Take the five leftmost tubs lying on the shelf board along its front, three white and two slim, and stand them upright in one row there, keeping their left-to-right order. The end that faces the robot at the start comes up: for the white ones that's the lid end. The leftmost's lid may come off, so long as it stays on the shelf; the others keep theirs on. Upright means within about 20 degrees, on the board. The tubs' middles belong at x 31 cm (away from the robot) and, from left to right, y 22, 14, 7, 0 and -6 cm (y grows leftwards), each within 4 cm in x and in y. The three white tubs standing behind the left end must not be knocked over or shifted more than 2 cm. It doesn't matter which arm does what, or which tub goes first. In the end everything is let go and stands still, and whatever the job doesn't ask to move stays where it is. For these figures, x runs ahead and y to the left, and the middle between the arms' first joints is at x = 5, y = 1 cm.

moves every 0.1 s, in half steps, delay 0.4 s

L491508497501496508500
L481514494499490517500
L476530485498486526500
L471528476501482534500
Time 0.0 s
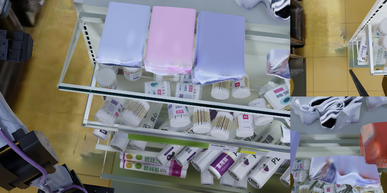C565 R588630332510556582599501487093 L422656355506587549599502485093

L475534468503484539500
L470540468506484542500
L474550467506490542500
L474554467506496542500
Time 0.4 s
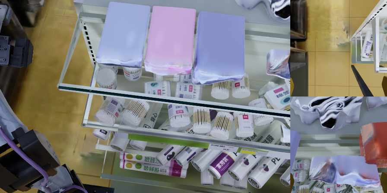C565 R588630332510556582599501487093 L420663353500590544599506489093

L485554469510498537500
L494554470513498532500
L513556470522486516493
L526556470531476504493
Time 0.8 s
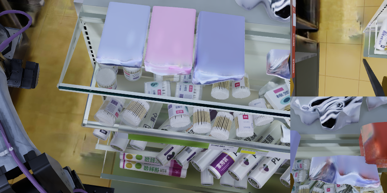C565 R588630332510556582599501487093 L419675345484591539598521493093

L556562473540468480490
L578564476546464461493
L602562478546468442491
L621558483545474426494
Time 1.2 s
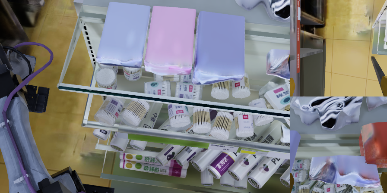C565 R588630332510556582599501487093 L422690337475589539596529495089

L620542487533496428500
L616530488524514433500
L598506503526534451500
L588494511528548465500
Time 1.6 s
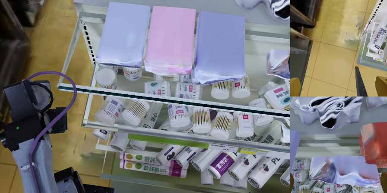C565 R588630332510556582599501487093 L434705328483586549598512513077

L580486513531558473500
L575482515535564478500
L570480519539566483500
L566482520539566485500
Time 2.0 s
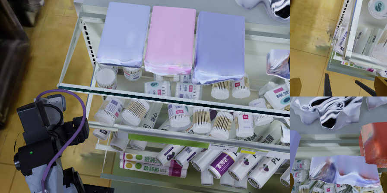C565 R588630332510556582599501487093 L451712325513580559598480506076

L545492527529546492500
L525502532519528500500
L516502528513516502500
L515500520509512501500
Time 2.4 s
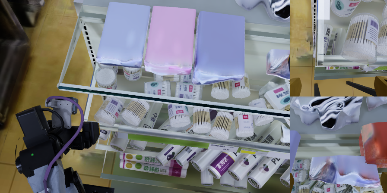C565 R588630332510556582599501487093 L459712326534572561594471481076

L507498515506506500500
L504496511506504500500
L503496508
L502496506
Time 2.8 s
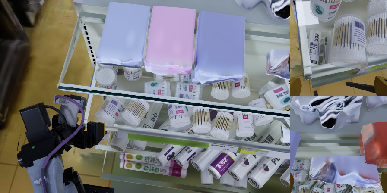C565 R588630332510556582599501487093 L463713329544568559590471467076

L503496503
L503496503
L503496503
L503496503
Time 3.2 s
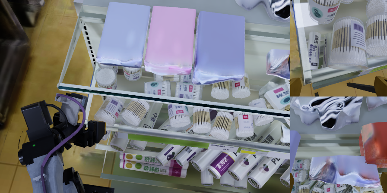C565 R588630332510556582599501487093 L464713330545567559589472465076

L503496503
L503496503
L503496503
L503498503
L504498501
L504498501
L504498501
L503496501
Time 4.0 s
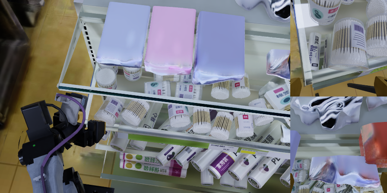C565 R588630332510556582599501487093 L463713331544567559589472465076

L503496501
L502498506502498499500
L501500510503496501500
L506506517
L507508521503496503500
L510510524505498503500
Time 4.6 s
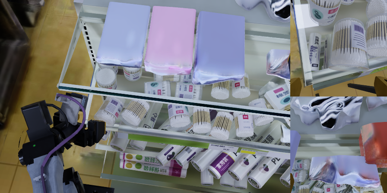C565 R588630332510556582599501487093 L463713331545567560589472464076

L511510528504500501500
L514510529504500501500
L515508531506502500500
L515508533509502501500
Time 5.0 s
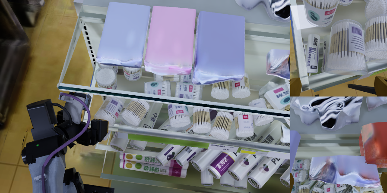C565 R588630332510556582599501487093 L466715332545567559589473463076

L513506533509502501500
L514506535509502501500
L512504536509502501500
L506492544513504500500
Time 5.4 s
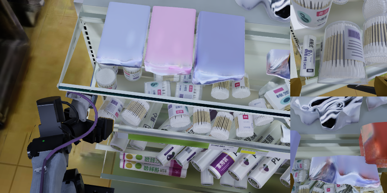C565 R588630332510556582599501487093 L469718335548567557587472460076

L501480554516506499500
L497480554516504499500
L497480554516504499500
L497476547516504499500
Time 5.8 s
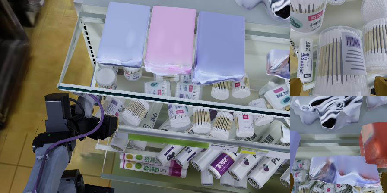C565 R588630332510556582599501487093 L472720338550566556586471457076

L495476542515502499500
L496486525509502501500
L495498510503500503500
L496496508503500503476
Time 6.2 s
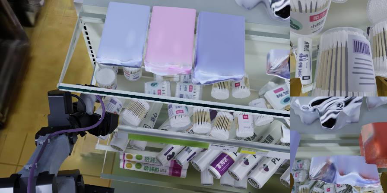C565 R588630332510556582599501487093 L473724341551567554585469457076

L497496509503500503476
L497496509503500503488
L495496510503500503492
L494496508503498503492
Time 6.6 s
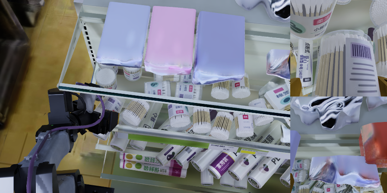C565 R588630332510556582599501487093 L472725342551567554585469457070

L494494508503498503492
L494480502509502497490
L495464497516504490490
L489448493533500485490
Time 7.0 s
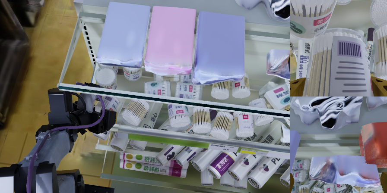C565 R588630332510556582599501487093 L472725342551567554585469457060

L487440487545496478490
L490458482537498483490
L494468487524500490490
L498474501513502496490
L497486503508500499490
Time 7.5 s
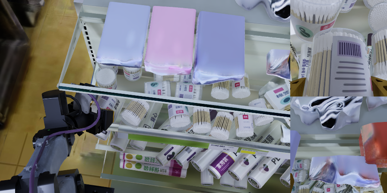C565 R588630332510556582599501487093 L470721341552559562585470458060

L501494502
L501494502
L499490504
L499490504
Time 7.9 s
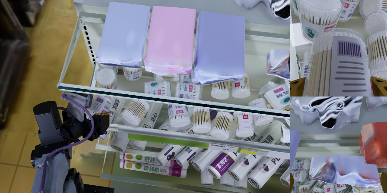C565 R588630332510556582599501487093 L468719340552552568586470458060

L499490504
L499490504
L499490504
L499490504
L499490504
L499490504
L499490504
L499492504
L499492504
L501494502
L501494502
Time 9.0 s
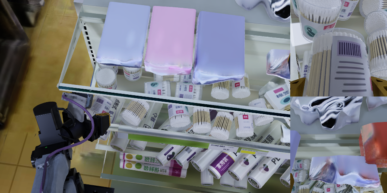C565 R588630332510556582599501487093 L468719339552552568586470458060

L501496502
hold
hold
hold
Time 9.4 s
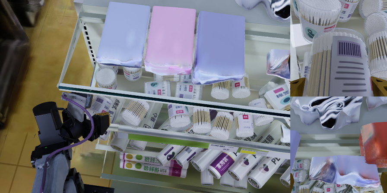C565 R588630332510556582599501487093 L468718340552551569586471457060

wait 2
L500492500487494487490
L500486500476490472490
L498486494453476455490
L497488491436468441490
L499494484415458429490
L499502477400450422490
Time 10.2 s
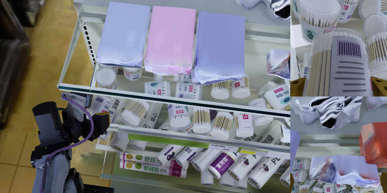C565 R588630332510556582599501487093 L468718340552550569585469458060

L500500475390442417490
L500498475385436416490
L502496476383432415490
L503494478381430416490
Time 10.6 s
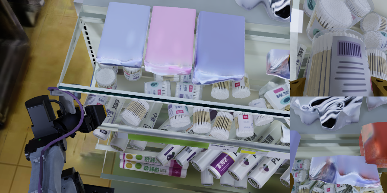C565 R588630332510556582599501487093 L466714341554553565578440483060

L506494479379428416490
L506492481377426417490
L509494484378424419490
L513496487376424421490
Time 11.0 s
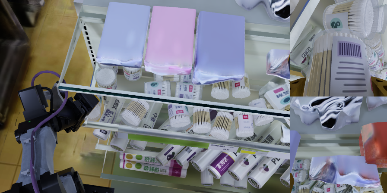C565 R588630332510556582599501487093 L464713341558561555547420538060

L518502492381428428490
L523506494385434435490
L527526491412452452490
L529544486435468465490
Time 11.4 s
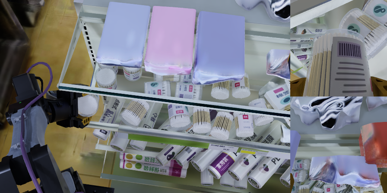C565 R588630332510556582599501487093 L463711343563563545499443582060

L525546479456482477490
L521542474470492485490
L513534475477496495490
L504526475480498503490
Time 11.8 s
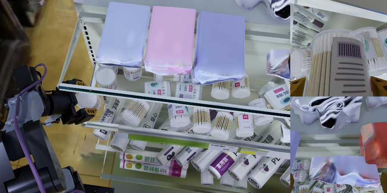C565 R588630332510556582599501487093 L464713345568563537462487592060

L504522475482500502522
L506522475482500502522
L508520474481500500515
L508520474481500500500
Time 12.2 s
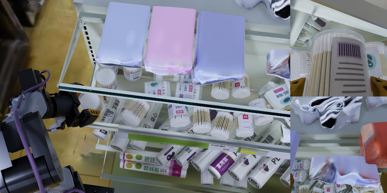C565 R588630332510556582599501487093 L465718345569563535456497590060

L508520472481500500500
L508520472481500500500
L503510465479502494500
L499498460478504491500
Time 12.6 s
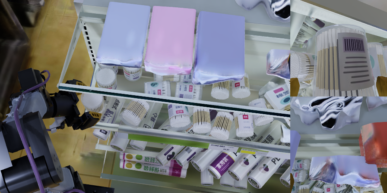C565 R588630332510556582599501487093 L465718345568564536456497590080

L488490458484508491500
L475482456489510493500
L470474461532522514500
L474468467570534533500
L501470466592548554500
L521478468598556566500
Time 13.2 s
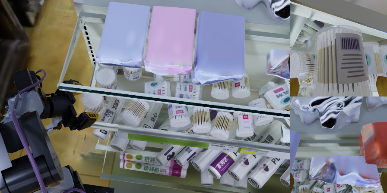C565 R588630332511556582599501487093 L462716344568563537456495589080

L533502468588562580500
L531520466579562590500
L534534463567562593500
L532540464560558598500
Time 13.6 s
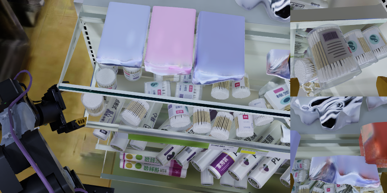C565 R588630332511556582599501487093 L456711342561560551471457585080

L533544461547558596505
L530548458536556595505
L520542464528548590500
L511540469522542585500
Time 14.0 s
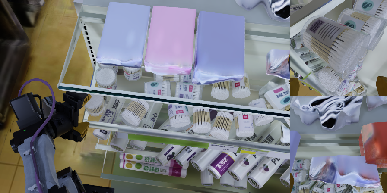C565 R588630332511556582599501487093 L463712336554558560520421558080

L501522478522534579500
L497508484522528577500
L493504485521526575500
L492498488523526575500
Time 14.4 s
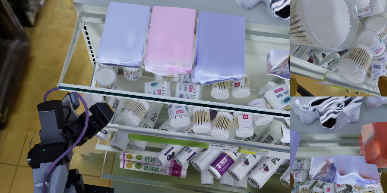C565 R588630332511556582599501487093 L472713332549562561567428520085

L489496493525524574500
L488496496525522574500
L487492498527522573500
L484488503531520574500
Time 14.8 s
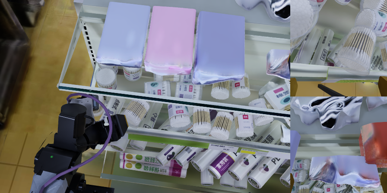C565 R588630332511556582599501487093 L478713329542568560589455489085

L494484508537522572500
L504480513540522569500
L512486523536518557500
L518488534532514544500
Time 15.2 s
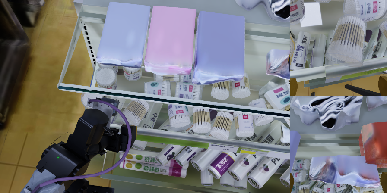C565 R588630332511556582599501487093 L483712326536569563592483466085

L511494534520506527500
L505500528510502516500
L498496520508498510500
L496496512507498508500
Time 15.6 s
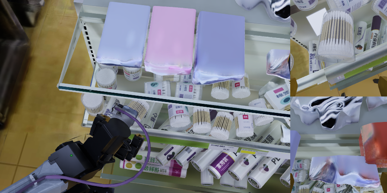C565 R588630332511556582599501487093 L488713325530571564586510450085

L494494508504498507500
L492496509504498507500
L492496507505498509500
L492496507505496509500
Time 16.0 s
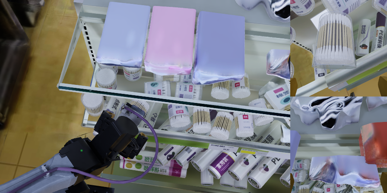C565 R588630332511556582599501487093 L489715327527571565583517447085

L490498508505496509500
L490498508503496509500
L490498508503496509500
L490498508503496509500
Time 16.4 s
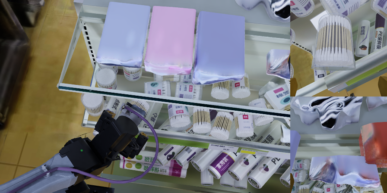C565 R588630332511556582599501487093 L490715327528570565583516447085

L490496508505496509500
L490496508505496509500
L490496508505496509500
L490496508505496509500
L490496508504496507500
L498492513506498504495
L506490519507500502495
L511492528509500503500
L513494533509500503500
L516494541510500505500
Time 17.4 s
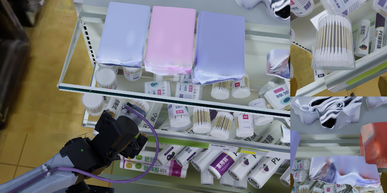C565 R588630332511556582599501487093 L490715327528571565583517447084

L517492545512500504500
L513492551516498509500
L508488554518496511500
L507488552518496511500
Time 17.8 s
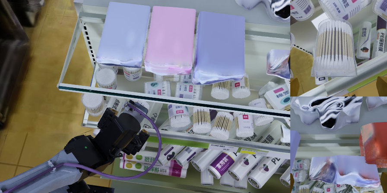C565 R588630332511556582599501487093 L491716330527570566583518447081

L507488552518496511500
L506508538512500511500
L504524526507502508500
L499526522504502507500
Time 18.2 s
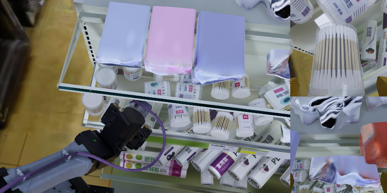C565 R588630332511556582599501487093 L492719335523570567581524447081

L496526518502500506500
L491526510500500506500
L489526504499500509500
L490514501499498504500
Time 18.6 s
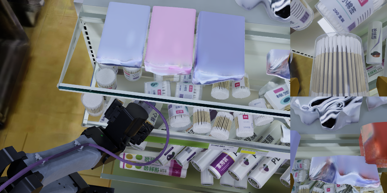C565 R588630332511556582599501487093 L494722339522569569580528447081

L492504503501496502500
L491502503501496502471
L490504501501496502471
L490504501501496504486
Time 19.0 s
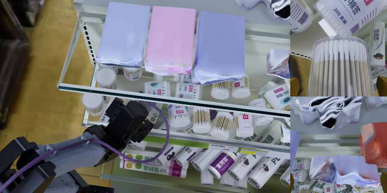C565 R588630332511556582599501487093 L494724341521569569580529447081

L492504501501496504492
L492504501501496504492
L492504501501498504492
L485500494504498507490
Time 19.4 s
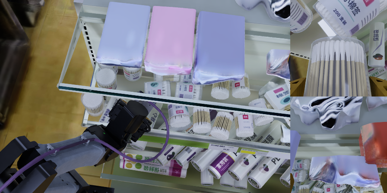C565 R588630332511556582599501487093 L494724342522569569580528447060

L480496490508498510490
L484480491518502498490
L491462497527506487490
L492456501530508483490
L496452506530510482490
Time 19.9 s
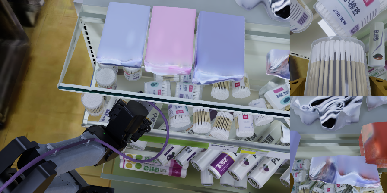C565 R588630332511556582599501487093 L494724342522569569580528447060

L491464505521506489490
L485480505512502498490
L491486505506500500490
L494488506504498499490
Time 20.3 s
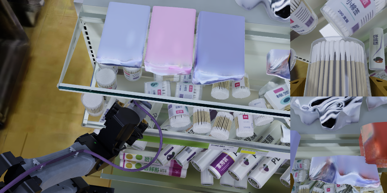C565 R588630332511556582599501487093 L492721340528561574580529447060

L496490506
L495492504
L497492503
L497492503
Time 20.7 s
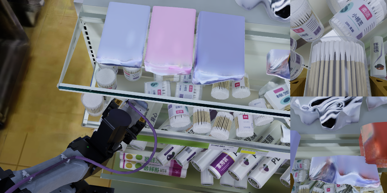C565 R588630332511556582599501487093 L491718340532555577580528447060

L495492504
L495492504
L495492504
L495492504
L495494504
L495494504
L495492504
L495492504
L495492504
L491498503504500520490
L486502503505504540490
L480506498505512566490
L474506498505518585490
L466508494503524604490
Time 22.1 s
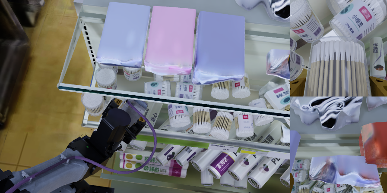C565 R588630332511556582599501487093 L492717340532555577580528447060

L456512489502530620490
L453508486503538634490
L449502486502546643490
L447494486504550649490
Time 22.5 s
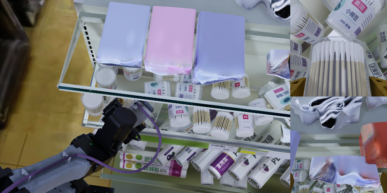C565 R588630332511556582599501487093 L491717340525560576566548442060

L445488487505554652490
L445484487501558654490
L446482489497560655490
L453486491486562654490
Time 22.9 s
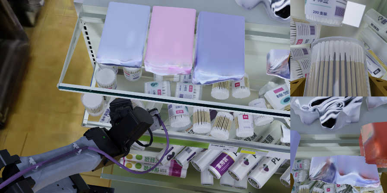C565 R588630332511556582599501487093 L489717338506567574516573434060

L459494491476566654490
L468508494455568631490
L478516497440568609490
L478522510450550576490
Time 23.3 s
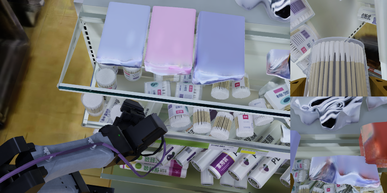C565 R588630332511556582599501487093 L487716337487564576450562439060

L472532518462534551490
L466538505476520535490
L472538497484512527490
L480528490490506520490
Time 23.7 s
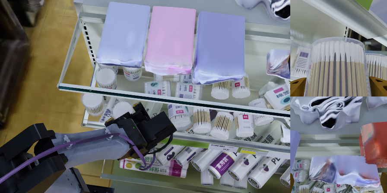C565 R588630332511556582599501487093 L487717338477569569410512458060

L482518491494502515490
L481510494496500512522
L480508492496500512522
L478508492496500514515
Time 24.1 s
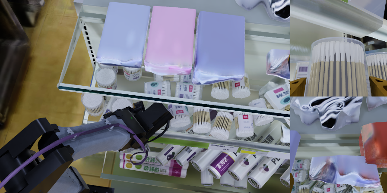C565 R588630332511556582599501487093 L485721340476572565407501464060

L478510491496500514500
L478510491494500515500
L475510489494500515500
L472496480498498520500
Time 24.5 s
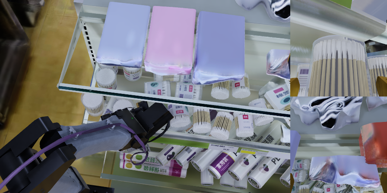C565 R588630332511556582599501487093 L486721340477573565407502464080

L471484472501498523500
L475476458503494520500
L478470446503490516500
L491472442510470492500
L499478439518450473500
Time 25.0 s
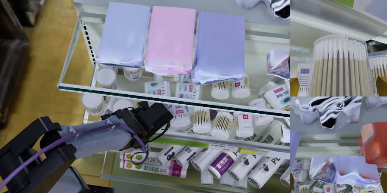C565 R588630332511556582599501487093 L486721340477572565407502464080

L506488443518430447500
L511498450517416431500
L516502461514406417500
L529504467511404408500
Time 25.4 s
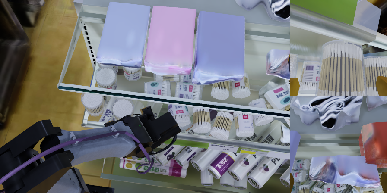C565 R588630332511556582599501487093 L490719333479572566408509461080

L531502473511402406500
L532502477508402404500
L535502480505400403500
L539502483505400401500
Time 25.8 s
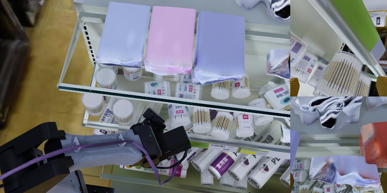C565 R588630332511556582599501487093 L497717327486575565440546434080

L544498487502400400495
L545498489502400400495
L546494493500400399500
L547492495499400397500
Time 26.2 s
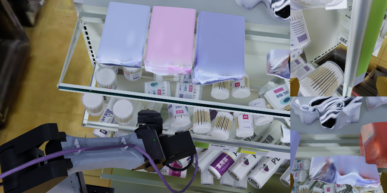C565 R588630332511556582599501487093 L503717324494578563502563422080

L546482504503400396500
L546472510507400396500
L552462516509402394500
L556454521508404392500
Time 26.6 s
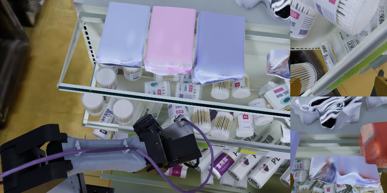C565 R588630332511556582599501487093 L510716322504578563565546439076

L548462535509418408500
L541474545509432425500
L517506537504458461500
L498530526498480488500
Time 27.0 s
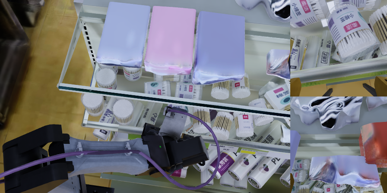C565 R588630332511556582599501487093 L519713322514573567598501478076

L489528516499490503500
L484528508499494509500
L482528502499496511500
L479526501500496513500
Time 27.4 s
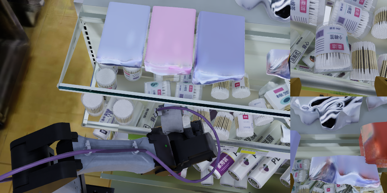C565 R588630332511556582599501487093 L526710326520567571594466506076

L479526501500496513500
L477526501500496513500
L477526501501496515500
L477526501503496514500
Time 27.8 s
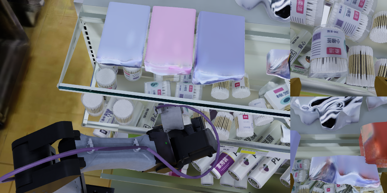C565 R588630332511556582599501487093 L527711327522567571592462507076

L475526502503494514500
L475526502501494515500
L475526502501494515500
L475524502501496515500
L475524502503496514500
L475524502503496514500
L480528504502496512500
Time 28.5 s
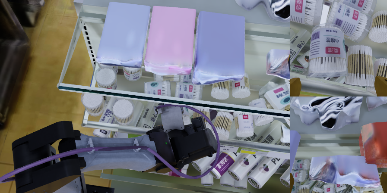C565 R588630332511556582599501487093 L527711327522567571592462508076

L485530507501498510500
L483544518501498515500
L477558527501498521500
L479558543506494525500
L484550552510492528500
L481554542506496525500
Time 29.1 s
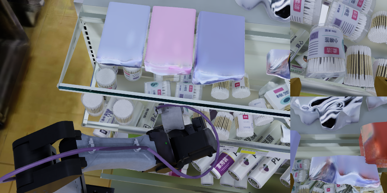C565 R588630332511556582599501487093 L528711328523567571591460508076

L479556530501500523500
L476544523501500516500
L472542516499500515500
L463542508499500517500
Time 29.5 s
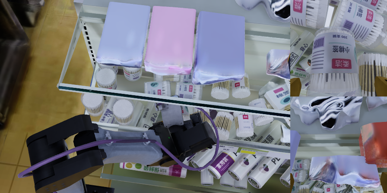C565 R588630332511556582599501487093 L527719333516568571594467510076

L461540505499500517500
L474522504500500513500
L485504505503500508500
L487502504503500508476
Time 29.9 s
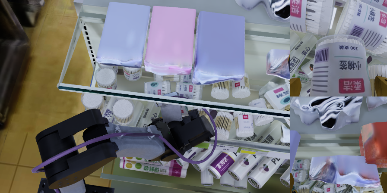C565 R588630332511556582599501487093 L525723338515569571594468511076

L486504503503500509476
L484506501501498510487
L482506502501498510492
L482506502501498510492
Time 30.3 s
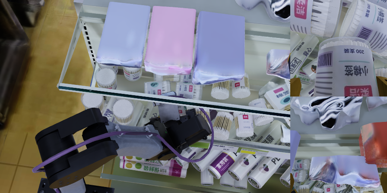C565 R588630332511556582599501487093 L525724338515569571594468511071

L484506501501498510492
L466496494510494516490
L452484489515488520490
L458460487523486518490
L465438489530484515490
L472440492527488512490
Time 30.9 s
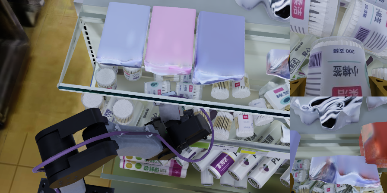C565 R588630332511556582599501487093 L525724338516568571594468510060

L475448500520488510490
L477470508511492509490
L482486508505494509490
L482492508505496509490
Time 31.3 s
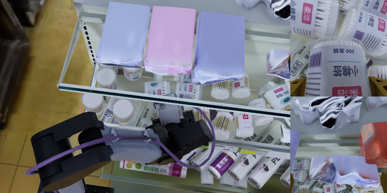C565 R588630332511556582599501487093 L524719336513564576594469510060

L484492503505496509490
L484492503505496509490
L484492503505496509490
L484492503505496509490
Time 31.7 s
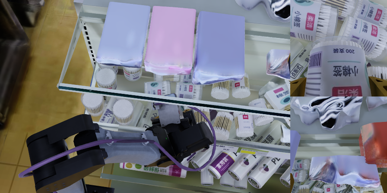C565 R588630332511556582599501487093 L523717336512561578594468510060

L484492503505496509490
L484492503505496509490
L487492504505496509490
L491490503504498505490
L497490503
L499492503
L499492503
L499494503
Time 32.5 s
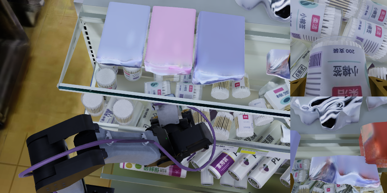C565 R588630332511556582599501487093 L522717336510561578595471511060

L499494503
L499494503
L499494503
L499494503
L499494503
L501496502
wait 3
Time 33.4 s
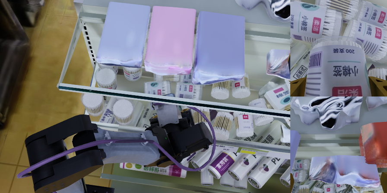C565 R588630332511556582599501487093 L522716336510561579595471511060

L494500500503510520490
L487498500503520541490
L483506493505538570490
L481514487503552592490
L476516485502564611490
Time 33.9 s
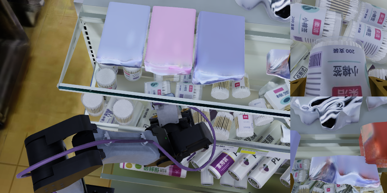C565 R588630332511556582599501487093 L521716336509560579596472510060

L472516486499570623490
L472516486497574630490
L470518487496576632490
L468520487493578635490
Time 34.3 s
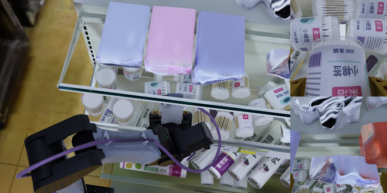C565 R588630332511556582599501487093 L519715336504561579600502493060

L466522488489578637490
L466520488486578635490
L466518488485578636490
L467518490480576635490
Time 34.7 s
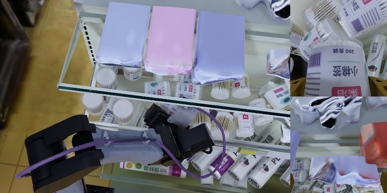C565 R588630332511556582599501487093 L516714335498561579576553462060

L469520489478576636490
L466522492474576635490
L459522497472574636490
L462530494462576631490
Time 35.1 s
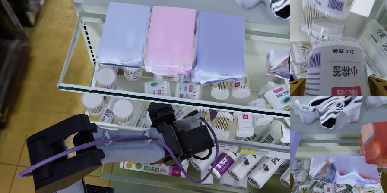C565 R588630332511556582599501487093 L513713335490561579516579441060

L468536487452580628490
L474540492448576615490
L477546493445572605490
L477562495455556579490
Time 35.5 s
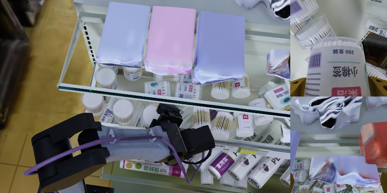C565 R588630332511556582599501487093 L510713335483561578449562440060

L477578495462540557490
L476578491472524537490
L477578487479512524490
L485552488487506511490
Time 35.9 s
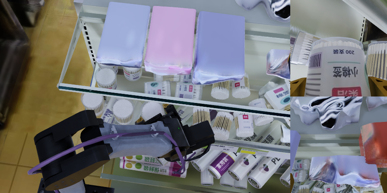C565 R588630332511556582599501487093 L508714336478564574411517458060

L496530493492502503490
L496526493494500502522
L491526492492500503522
L491526492493500504515
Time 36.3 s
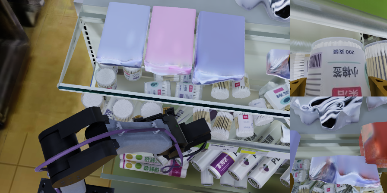C565 R588630332511556582599501487093 L506719336476566571405498469060

L490526491493500504500
L490526491493500504500
L490526491493500504500
L487528473490498508500
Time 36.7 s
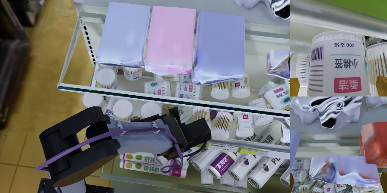C565 R588630332511556582599501487093 L506719336477566571405499470080

L485532455485496511500
L491524436487490504500
L497514423489484497500
L512506422494458458500
L521504425499434422500
L528510440497414398500
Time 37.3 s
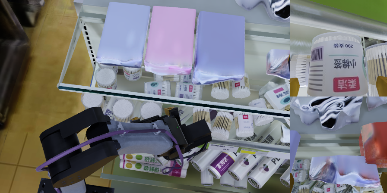C565 R588630332511556582599501487093 L507719335477566571405499469080

L538510451497406383500
L531518460494402382494
L527528461491400385494
L533530461486400382492
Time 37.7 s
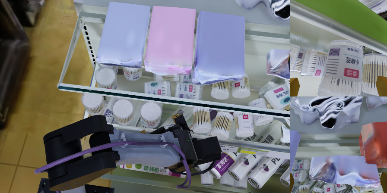C565 R588630332511556582599501487093 L513716325484570570417529452080

L537530464481400382500
L535528471478398383494
L539526478475394382500
L542524480469394382495
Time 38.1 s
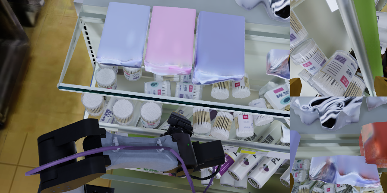C565 R588630332511556582599501487093 L517715322492574567464560429074

L545522478467396382500
L549514483464398381500
L553506488464398381500
L553488501469400377500
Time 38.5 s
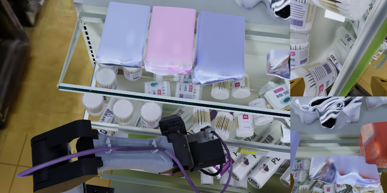C565 R588630332511556582599501487093 L523715320504578563534558426067

L553474512475400375500
L549486519481414393500
L545500527482426409500
L533526523485454444500
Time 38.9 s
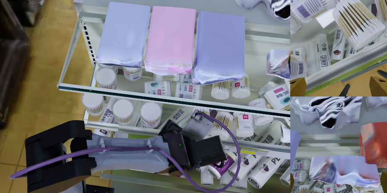C565 R588630332511556582599501487093 L529714320517578561586518452065

L523546518485478473500
L513550508488492489500
L509544501492498494500
L508536493492500494500
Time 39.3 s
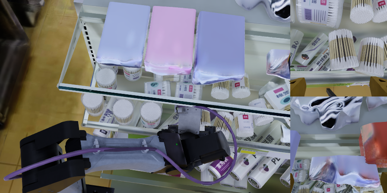C565 R588630332511556582599501487093 L536708323530570565595470490065

L506538492491500497500
L503540491491500499500
L503540491491502499500
L503540491491502499500
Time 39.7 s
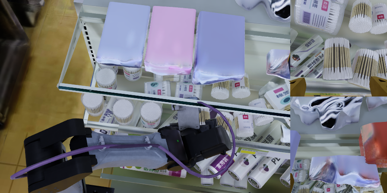C565 R588630332511556582599501487093 L538709326531568567592462496065

L503540491491502499500
L501540491491502499500
L501542491492500501500
L501540489490500501500
L501540491490502501500
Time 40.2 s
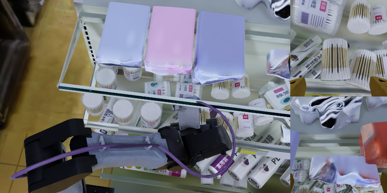C565 R588630332511556582599501487093 L538708326531568567592461497065

L501540491492502501500
L501540491492502501500
L501540491490502501500
L500500500500500500500
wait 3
L501504497
L501504497
L501504497
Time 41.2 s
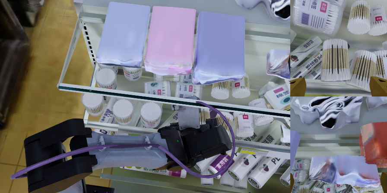C565 R588630332511556582599501487093 L538708326531567567592461497065

L501504497
L501504497
L501504497
L501504497
L501502497
L501504497
L501504497
L501502497
L501502497
L501504497
L501504497
L501502497
L501502497
L506520500496502501500
L509536501494504502500
L523544511492504501500
L536550520492504501500
L540568525491504505500
L544572525490504508500
L528576520492504507500
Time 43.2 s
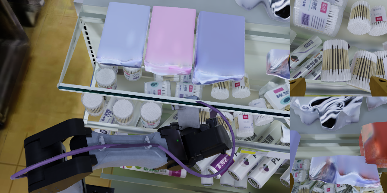C565 R588630332511556582599501487093 L538709327531568567592461497065

L511578515494504506500
L496568508495504504500
L487562504
L481558500495502504500
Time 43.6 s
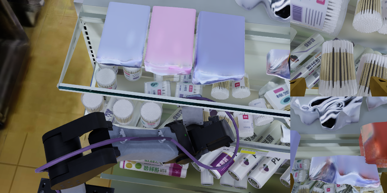C565 R588630332511556582599501487093 L541717331527572564594466498065

L480554498495502504500
L489538497497500503500
L493524498499500503500
L497520497
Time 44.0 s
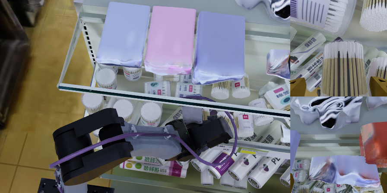C565 R588630332511556582599501487093 L541723333527573563594467498065

L497520497
L497520497
L497520497
L497520497
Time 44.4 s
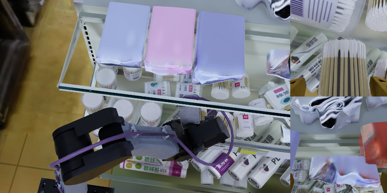C565 R588630332511556582599501487093 L540724333527573563594467499065

L497520497
L497520497
L497520497
L497518497
L497514497
L497506499
L497504499
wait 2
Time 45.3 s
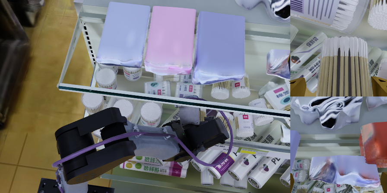C565 R588630332511556582599501487093 L540726333526573563594467499065

L499502498500500500476
L499502498500500500476
L497502499500500500487
L497502499500500500495
L497502499498500501495
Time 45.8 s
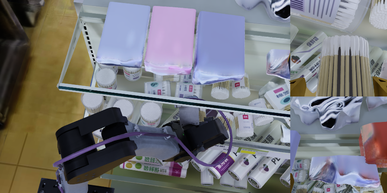C565 R588630332511556582599501487093 L540726333526573563594467499060

L497502497498500501495
L485492494505496503505
L473480490510492505500
L470464487516490505500
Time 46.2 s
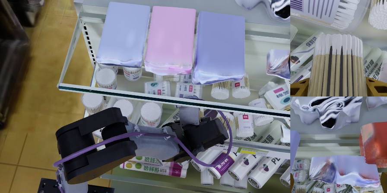C565 R588630332511556582599501487093 L540726333527573563594467499046

L468450486521488506500
L487434492518490498500
L503420501516492490500
L504444505508496493500
L505466503501498496500
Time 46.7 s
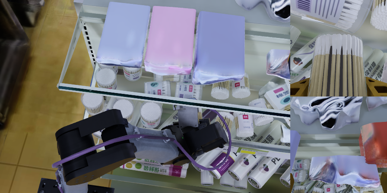C565 R588630332511556582599501487093 L538726332524570567595469499046

L504474501
L506472500
L506472500
L506472500
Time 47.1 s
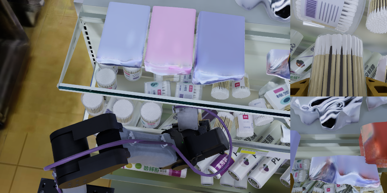C565 R588630332511556582599501487093 L537722331523567570595469498046

L507472502
L507472502
L509472501
L508472499
L508472499
L506472500
L507472502
L507472502
L509472501
L500468500507510515500
L494464500513518533500
L484472501515536564500
L478480499517550587500
L472480497517562606500
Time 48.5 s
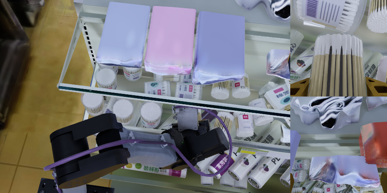C565 R588630332511556582599501487093 L537722331523567570595470498046

L466482494517572619500
L464480493515578626500
L463474496512580629500
L463470498508582630500
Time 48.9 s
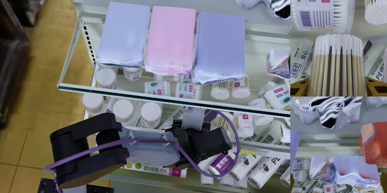C565 R588630332511556582599501487093 L536720331516569570597501477046

L463468498506582631500
L461468496502582632500
L461468496500584633500
L461466498496582632500
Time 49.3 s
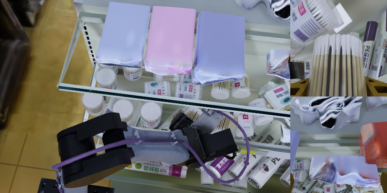C565 R588630332511556582599501487093 L533719330504571570567550446046

L462464500494582633500
L463464504490580632500
L463464504488580635500
L461466511484576634500
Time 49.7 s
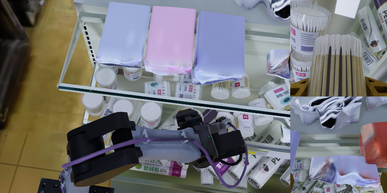C565 R588630332511556582599501487093 L531717330493571571514571431046

L458466518482572635500
L463474521482562622500
L467480522482554609500
L469500521486538583500
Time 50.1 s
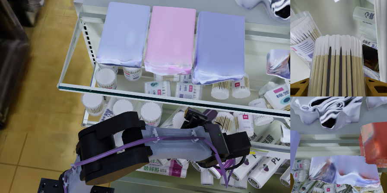C565 R588630332511556582599501487093 L529715330481567572449556434046

L469518521489526563500
L471518514495516542500
L473518509498508530500
L480512498496504518500
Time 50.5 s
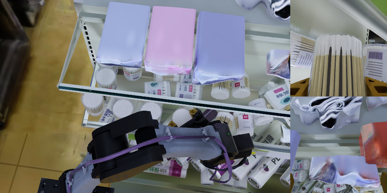C565 R588630332511556582599501487093 L527716332471561574413516453046

L487508492494502513500
L487506492493500511500
L485504492493500511500
L485504492493500511500
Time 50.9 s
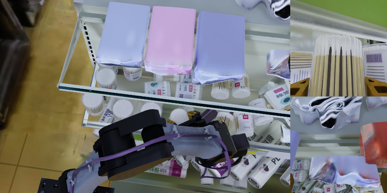C565 R588630332511556582599501487093 L525720334467559574408499460046

L485504492493500511500
L485504492493500511500
L485504492493500511500
L485504492493500511500
L485504492493500511500
L485502494495500510500
L487502494495500510500
L487502494494500508500
L487502494494500508500
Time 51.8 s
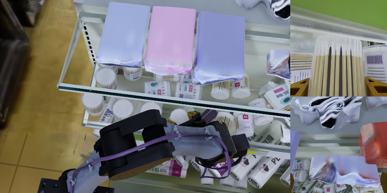C565 R588630332511556582599501487093 L525720334467559574408499460046

L488502496494500508500
L488502496496500508500
L487502494496500508500
L487502494496500508500
L488502496496500508500
L488502496496500508500
L488502496496500508500
L487502494496500508525
L487502494496500508525
L489500497498500507515
L493496498
L494494500
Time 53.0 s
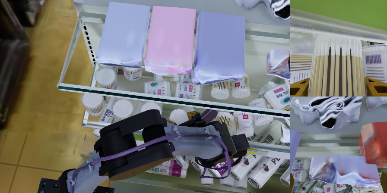C565 R588630332511556582599501487093 L525720333467560573408497460055

L494494500
L498486488499498504500
L502478476497496503500
L515472457500492494500
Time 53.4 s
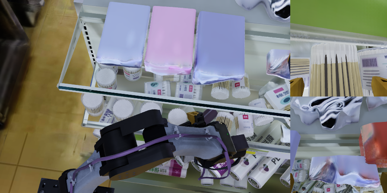C565 R588630332511556582599501487093 L524721333466561572408495460070

L530464444504486482500
L552456440509466440500
L566452446513446401500
L557464457512428380500
L552470466511418370500
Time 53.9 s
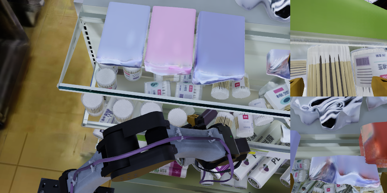C565 R588630332511556582599501487093 L525721329464562570409493459070

L557468475507412363500
L562472477505410363500
L568474488501406365500
L571472497496404364500
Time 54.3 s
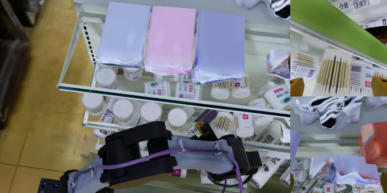C565 R588630332511556582599501487093 L531719320472570565423524441070

L574466500492404363496
L578458501490404362500
L582450504485402362500
L584446505481402361500
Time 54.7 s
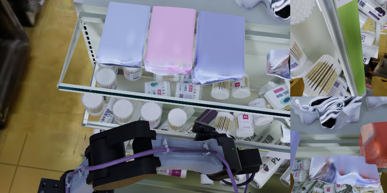C565 R588630332511556582599501487093 L535720317486580558474554420070

L585442507475400363500
L586438511474400365500
L580422526481408369500
L573408536491414374500
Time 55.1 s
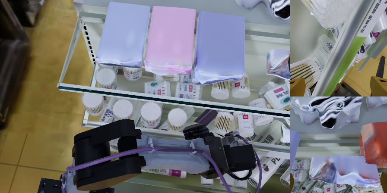C565 R588630332511556582599501487093 L539721315504585552537547420067

L567400543502436392500
L567396547512452410500
L570426544511472437500
L572458539507486458500
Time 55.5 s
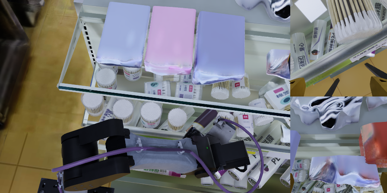C565 R588630332511556582599501487093 L544721315522584550583511445067

L549472532508490472500
L532478525508492480500
L529464518508492478500
L531456517509492476500
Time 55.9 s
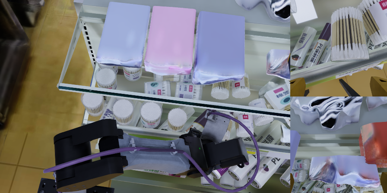C565 R588630332511556582599501487093 L549717317534577555591488461067

L532456519509492476500
L532456519509492476500
L532456519509492476500
L532456519509492476500
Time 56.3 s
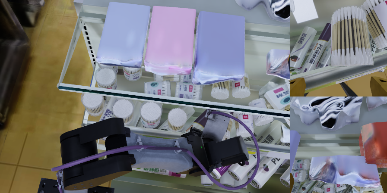C565 R588630332511556582599501487093 L550720319532577555592488462067

L531456517509492476500
L529458518508494478500
L526462514506494481500
L523464513506494481500
L522464514507494483500
L521466512505496484500
L521466512505496484500
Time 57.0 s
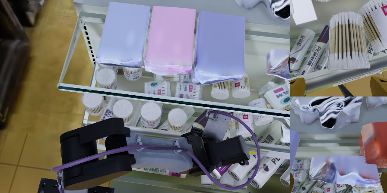C565 R588630332511556582599501487093 L551719319534576556592487463067

L521466512505496484500
L521466512505496484500
L520468510505496484500
L520468510505496484500
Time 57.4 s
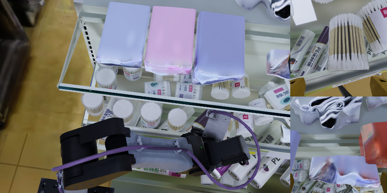C565 R588630332511556582599501487093 L551719319534575557592486463067

L516470511504496486500
L514472510504496488500
L513472508503496489500
L513472508503496489500
L513472508503496489500
L513472508503496489500
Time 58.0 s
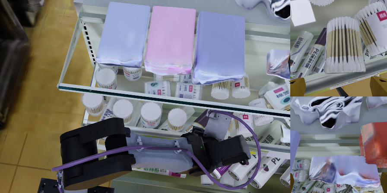C565 R588630332511556582599501487093 L552718320535574557592484463067

L513472508503496489500
L513474508503498491500
L513474506503498491500
L513474506503498491500
L513476506503498491500
L513476506503498491500
L513476506503498491500
L513476506503498491500
L513476506503498491500
L511478507503498491500
L508480504502498493500
L503486503
L503488501
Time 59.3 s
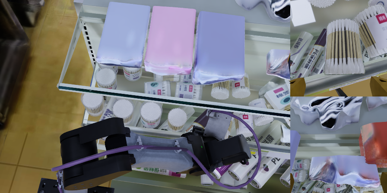C565 R588630332511556582599501487093 L553718320536573558592483464067

L501488502
L500490500
L500490500
L500490500
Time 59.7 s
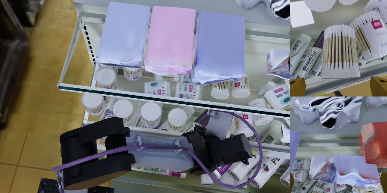C565 R588630332511556582599501487093 L554717321537572558592482465067

L510490509503500497500
L517492520
L522502533506498500500
L523520539511496507500
L520544533509498514500
L517562524508500518500
L501576510500506519500
L493582498493510517500
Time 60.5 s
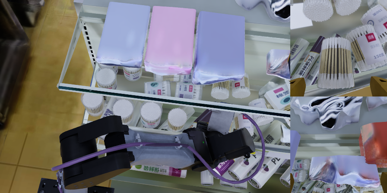C565 R588630332511556582599501487093 L556713324539569561592478467067

L487572498492510515500
L480570496492508515500
L483558493494508515500
L490548491496506512500
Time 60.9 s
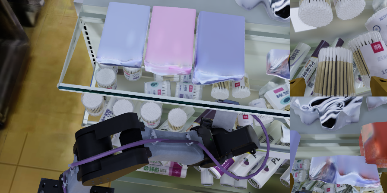C565 R588630332511556582599501487093 L559718328535569564593483468067

L494544487496506512474
L492544488496506512474
L492546488496506512487
L492546488496506512500
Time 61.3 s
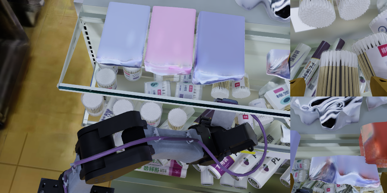C565 R588630332511556582599501487093 L559720330535569563593482468067

L492546488496506512500
L492546488496506512500
L475526483496504514500
L461504479499502515500
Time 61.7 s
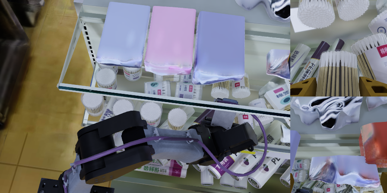C565 R588630332511556582599501487093 L559720330535569564593482468042

L452490470499502515500
L446476463499500515500
L451472462500500513500
L461476465499502509500
L475504477497502509500
L487530485494504513500
L488534489494504513500
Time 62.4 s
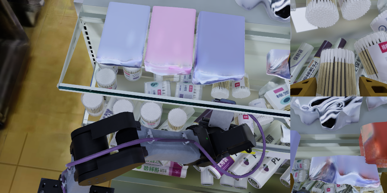C565 R588630332511556582599501487093 L556716328535569564593483467042

L487532487494504513500
L489532487494504513500
L489532485494504513500
L489532487494504513500
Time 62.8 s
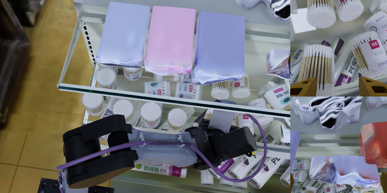C565 R588630332511556582599501487093 L556713326536568564593482467042

L489532485494504513500
L489532487494504513500
L489532487494504513500
L489532487494504513500
L489532485494504513500
L489532485494504513500
L487528487494504513500
L488526489495502510500
L488524489495502510500
L490524489495502510500
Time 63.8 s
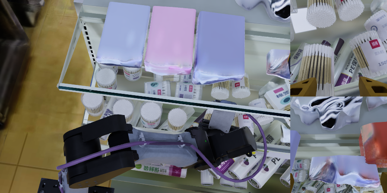C565 R588630332511556582599501487093 L556714326536568564593483467042

L489524491495502510500
L490524491495504510500
L490524491495504510500
L490524489495502510500
L490524489495502510500
L490522491495502510500
L490522491495502510500
L490522491495502510500
L490520491497502509500
L490520491496502508500
L490520491496502508500
L490520491496502508500
L490520491496502508500
L490520491496502508500
L491520492496502508500
L491518492496502508500
L494514494496502508500
L494512494497502505500
L494510494
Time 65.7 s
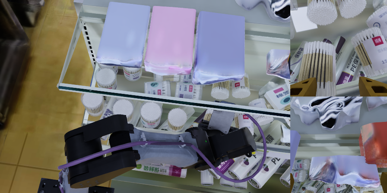C565 R588630332511556582599501487093 L555715325535570563593484466042

L496508495
L496508495
L496508495
L496508495
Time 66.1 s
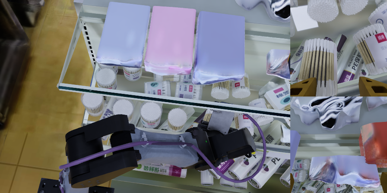C565 R588630332511556582599501487093 L555716325534571562593485466042

L496508495
L496508495
L491482497501500504505
L487456500504498501505
L485452499504500507511
L485446499506502511508
L484464501507504521513
L480484504508504529510
L479488520511502532512
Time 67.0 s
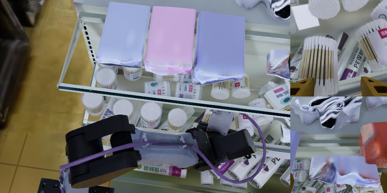C565 R588630332511556582599501487093 L553717324532572561593488466047

L477494531512500536508
L479508539515502537500
L487516542514504535500
L494534540509504520500
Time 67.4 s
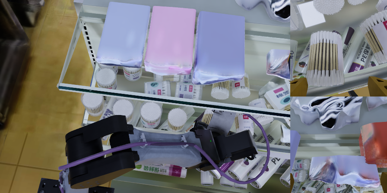C565 R588630332511556582599501487093 L551716323525576560593498464064

L500548538502502506500
L501540535
L504536530503500497500
L507524527
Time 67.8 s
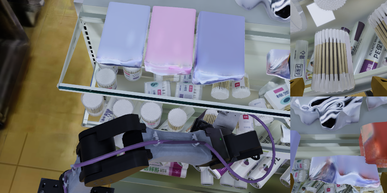C565 R588630332511556582599501487093 L550720325515578561591513461069

L508518523503500497500
L511502521504500494500
L516490522506500492500
L513490519506500494500
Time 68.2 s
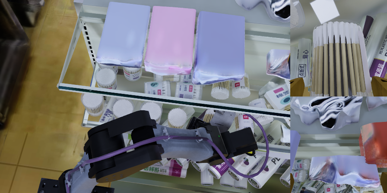C565 R588630332511556582599501487093 L548727328511579560590517461069

L511492520506498494500
L510492518504498494500
L510492518504498494500
L510492518504498494500
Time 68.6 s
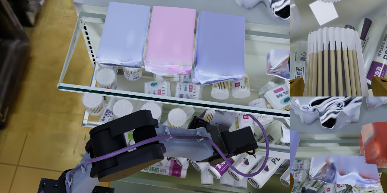C565 R588630332511556582599501487093 L550728329512578561590516461069

L510492518504498494500
L510492518504498494500
L510492518504498494500
L509492514505500496500
L507492508
L506492504
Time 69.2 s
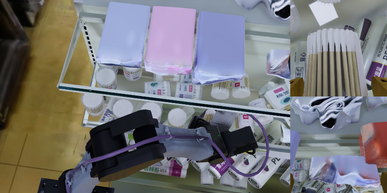C565 R588630332511556582599501487093 L550728329513578561591516461069

L506492504
L506492504
L506492504
L506492504
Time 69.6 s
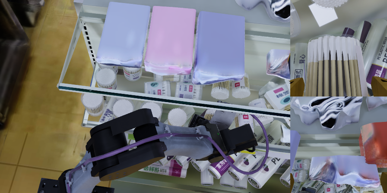C565 R588630332511556582599501487093 L550728331513578562591515461069

L504492505
L504492505
L504492505
L504492505
L504492505
L503492503
L503492503503498497472
L504492505503498497472
L504492505503498497484
L503492503503498497494
L503492503503498497494
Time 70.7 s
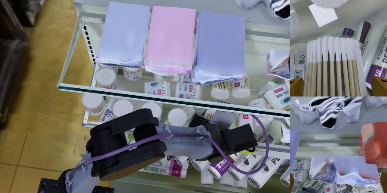C565 R588630332511556582599501487093 L550728331514578562591515461063

L503492503503498497494
L499468503511498494504
L496442501518498490500
L491428497523500488500
L484418495527500485500
L477424489522502490500
L473436488514504497500
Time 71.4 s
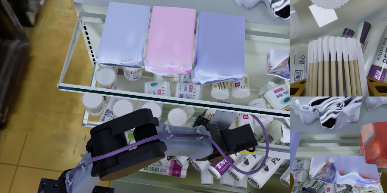C565 R588630332511556582599501487093 L550728331514577563591515461047

L489466491506502498500
L503492495499502496500
L504496494
L504496494
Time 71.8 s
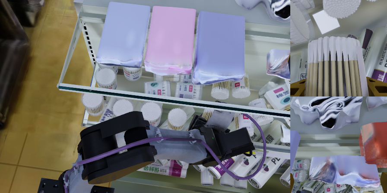C565 R588630332511556582599501487093 L548722330515571568591516462047

L504494492
L504494492
L504494494
L504494494
L504494492
L506494492
L506494492
L506494492
L504494492
L504494492
L504494492
L496494493505514521500
L485492492510524543500
L478488492513540571500
L472488492517552594500
L468486492517562613500
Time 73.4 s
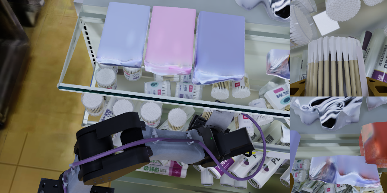C565 R588630332511556582599501487093 L548720330516571569591517462047

L460484494516570628500
L456482496514574635500
L454478494511576640500
L452476495506578644500
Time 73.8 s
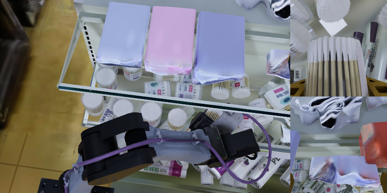C565 R588630332511556582599501487093 L548719330510571570575541448047

L454472496503578647500
L455470498499576648500
L456470500498576651500
L456472500492574651500
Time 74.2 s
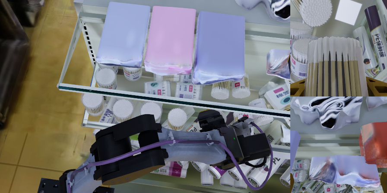C565 R588630332511556582599501487093 L547717330496569573520572433047

L458474501488572652500
L460482511481560639500
L458490520478550628500
L466512518477536594500
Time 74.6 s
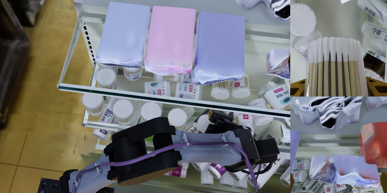C565 R588630332511556582599501487093 L546715330483563576453562438047

L473530515477524565500
L465536510484512546500
L461538503489506535500
L472524497493502523500
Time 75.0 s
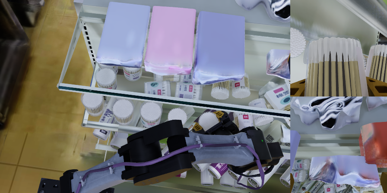C565 R588630332511556582599501487093 L545716331472557577413519454047

L479512494494502515500
L481508494496502514500
L481508494496500514500
L481508494496500512500
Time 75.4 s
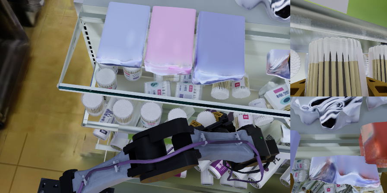C565 R588630332511556582599501487093 L543720333468556576408501460047

L481508494496500512500
L481508494496500512500
L481508494496500512500
L481508494496500512500
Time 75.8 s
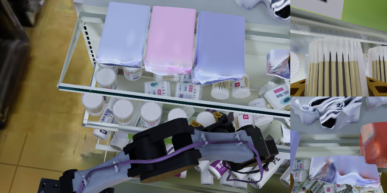C565 R588630332511556582599501487093 L543721333467556576408501460047

L481508494496500512500
L481508494496500512500
L481508494496500512500
L484506495496500512500
L485506494495500510500
L490506495496500506500
L492506496496500506500
L494506496
L494506496
L494506496
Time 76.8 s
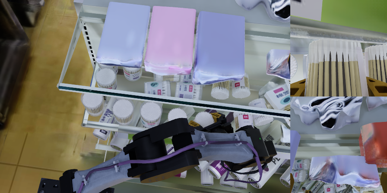C565 R588630332511556582599501487093 L542721333466555576408498461047

L494506496
L494504496
L494506496
L494504496
L496504495
L496504495
L497504497
L497504497
L497504497496498501518
L497504497496498501518
L497502499498498501512
L501494502
L501490504
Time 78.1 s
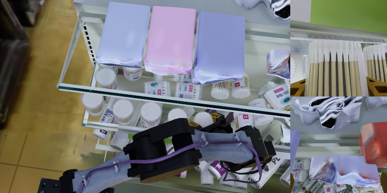C565 R588630332511556582599501487093 L541721333465555576408496461050

L501490504
L501482491503502503500
L501476477502502506500
L511466463501502504500
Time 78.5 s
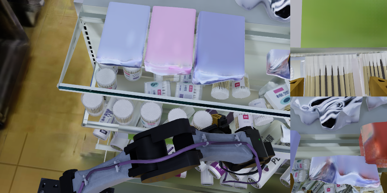C565 R588630332511556582599501487093 L541723332464557574408494460064

L523456454500502500500
L533426442493514485508
L531400435487526475508
L500400449487536481512
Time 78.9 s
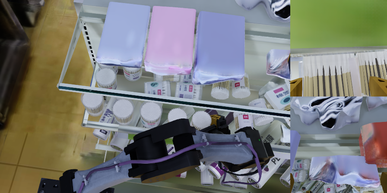C565 R588630332511556582599501487093 L539723330462557573409491460064

L484398465488540483508
L482420479493534479505
L490446478496528474500
L502462480497518472500
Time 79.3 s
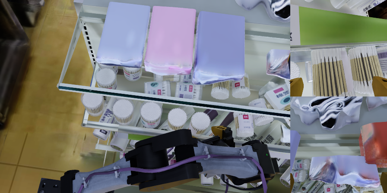C565 R588630332511556582599501487093 L541719321467560573406486468073

L509462482499512471500
L525462492501508472500
L527466499504504475500
L528468503505502477500
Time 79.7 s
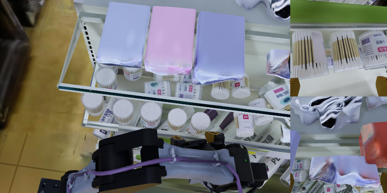C565 R588630332511556582599501487093 L532711316478565572403485484079

L526466502505502477500
L526466502506502479500
L524466502506502479500
L524466502506502479500
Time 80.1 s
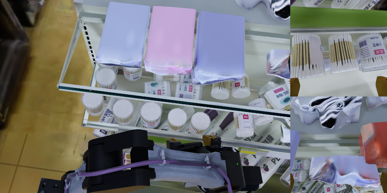C565 R588630332511556582599501487093 L531710314481567572402487487079

L524466502506502479500
L524466502506502479500
L524466502506502479500
L522468503504502482500
L518470502505502484500
L514480504505502490500
L512486504504502494500
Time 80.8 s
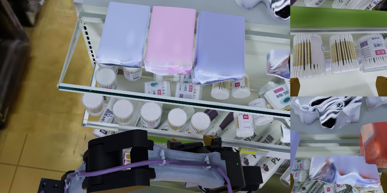C565 R588630332511556582599501487093 L532710314483567572402488487079

L509488503505502496500
L508488504
L508488504505500496500
L508490504
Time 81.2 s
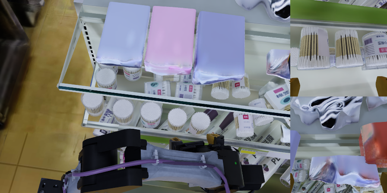C565 R588630332511556582599501487093 L533708314487568572401494488079

L508488504505500496500
L508488504505500496500
L508488506505500496500
L508488506505500496500
L508488506505500496500
L508488506
L508488506
L508490504
L507492502
L507494502
L504494501
L506496500
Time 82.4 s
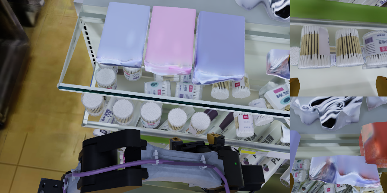C565 R588630332511556582599501487093 L533707315487567573401494488079

L506496500
L504496501
L504496501
L504496501
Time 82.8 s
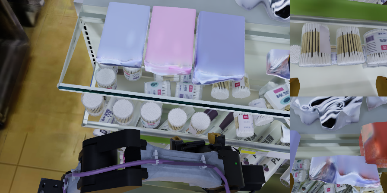C565 R588630332511556582599501487093 L534707315487567574401495488079

done
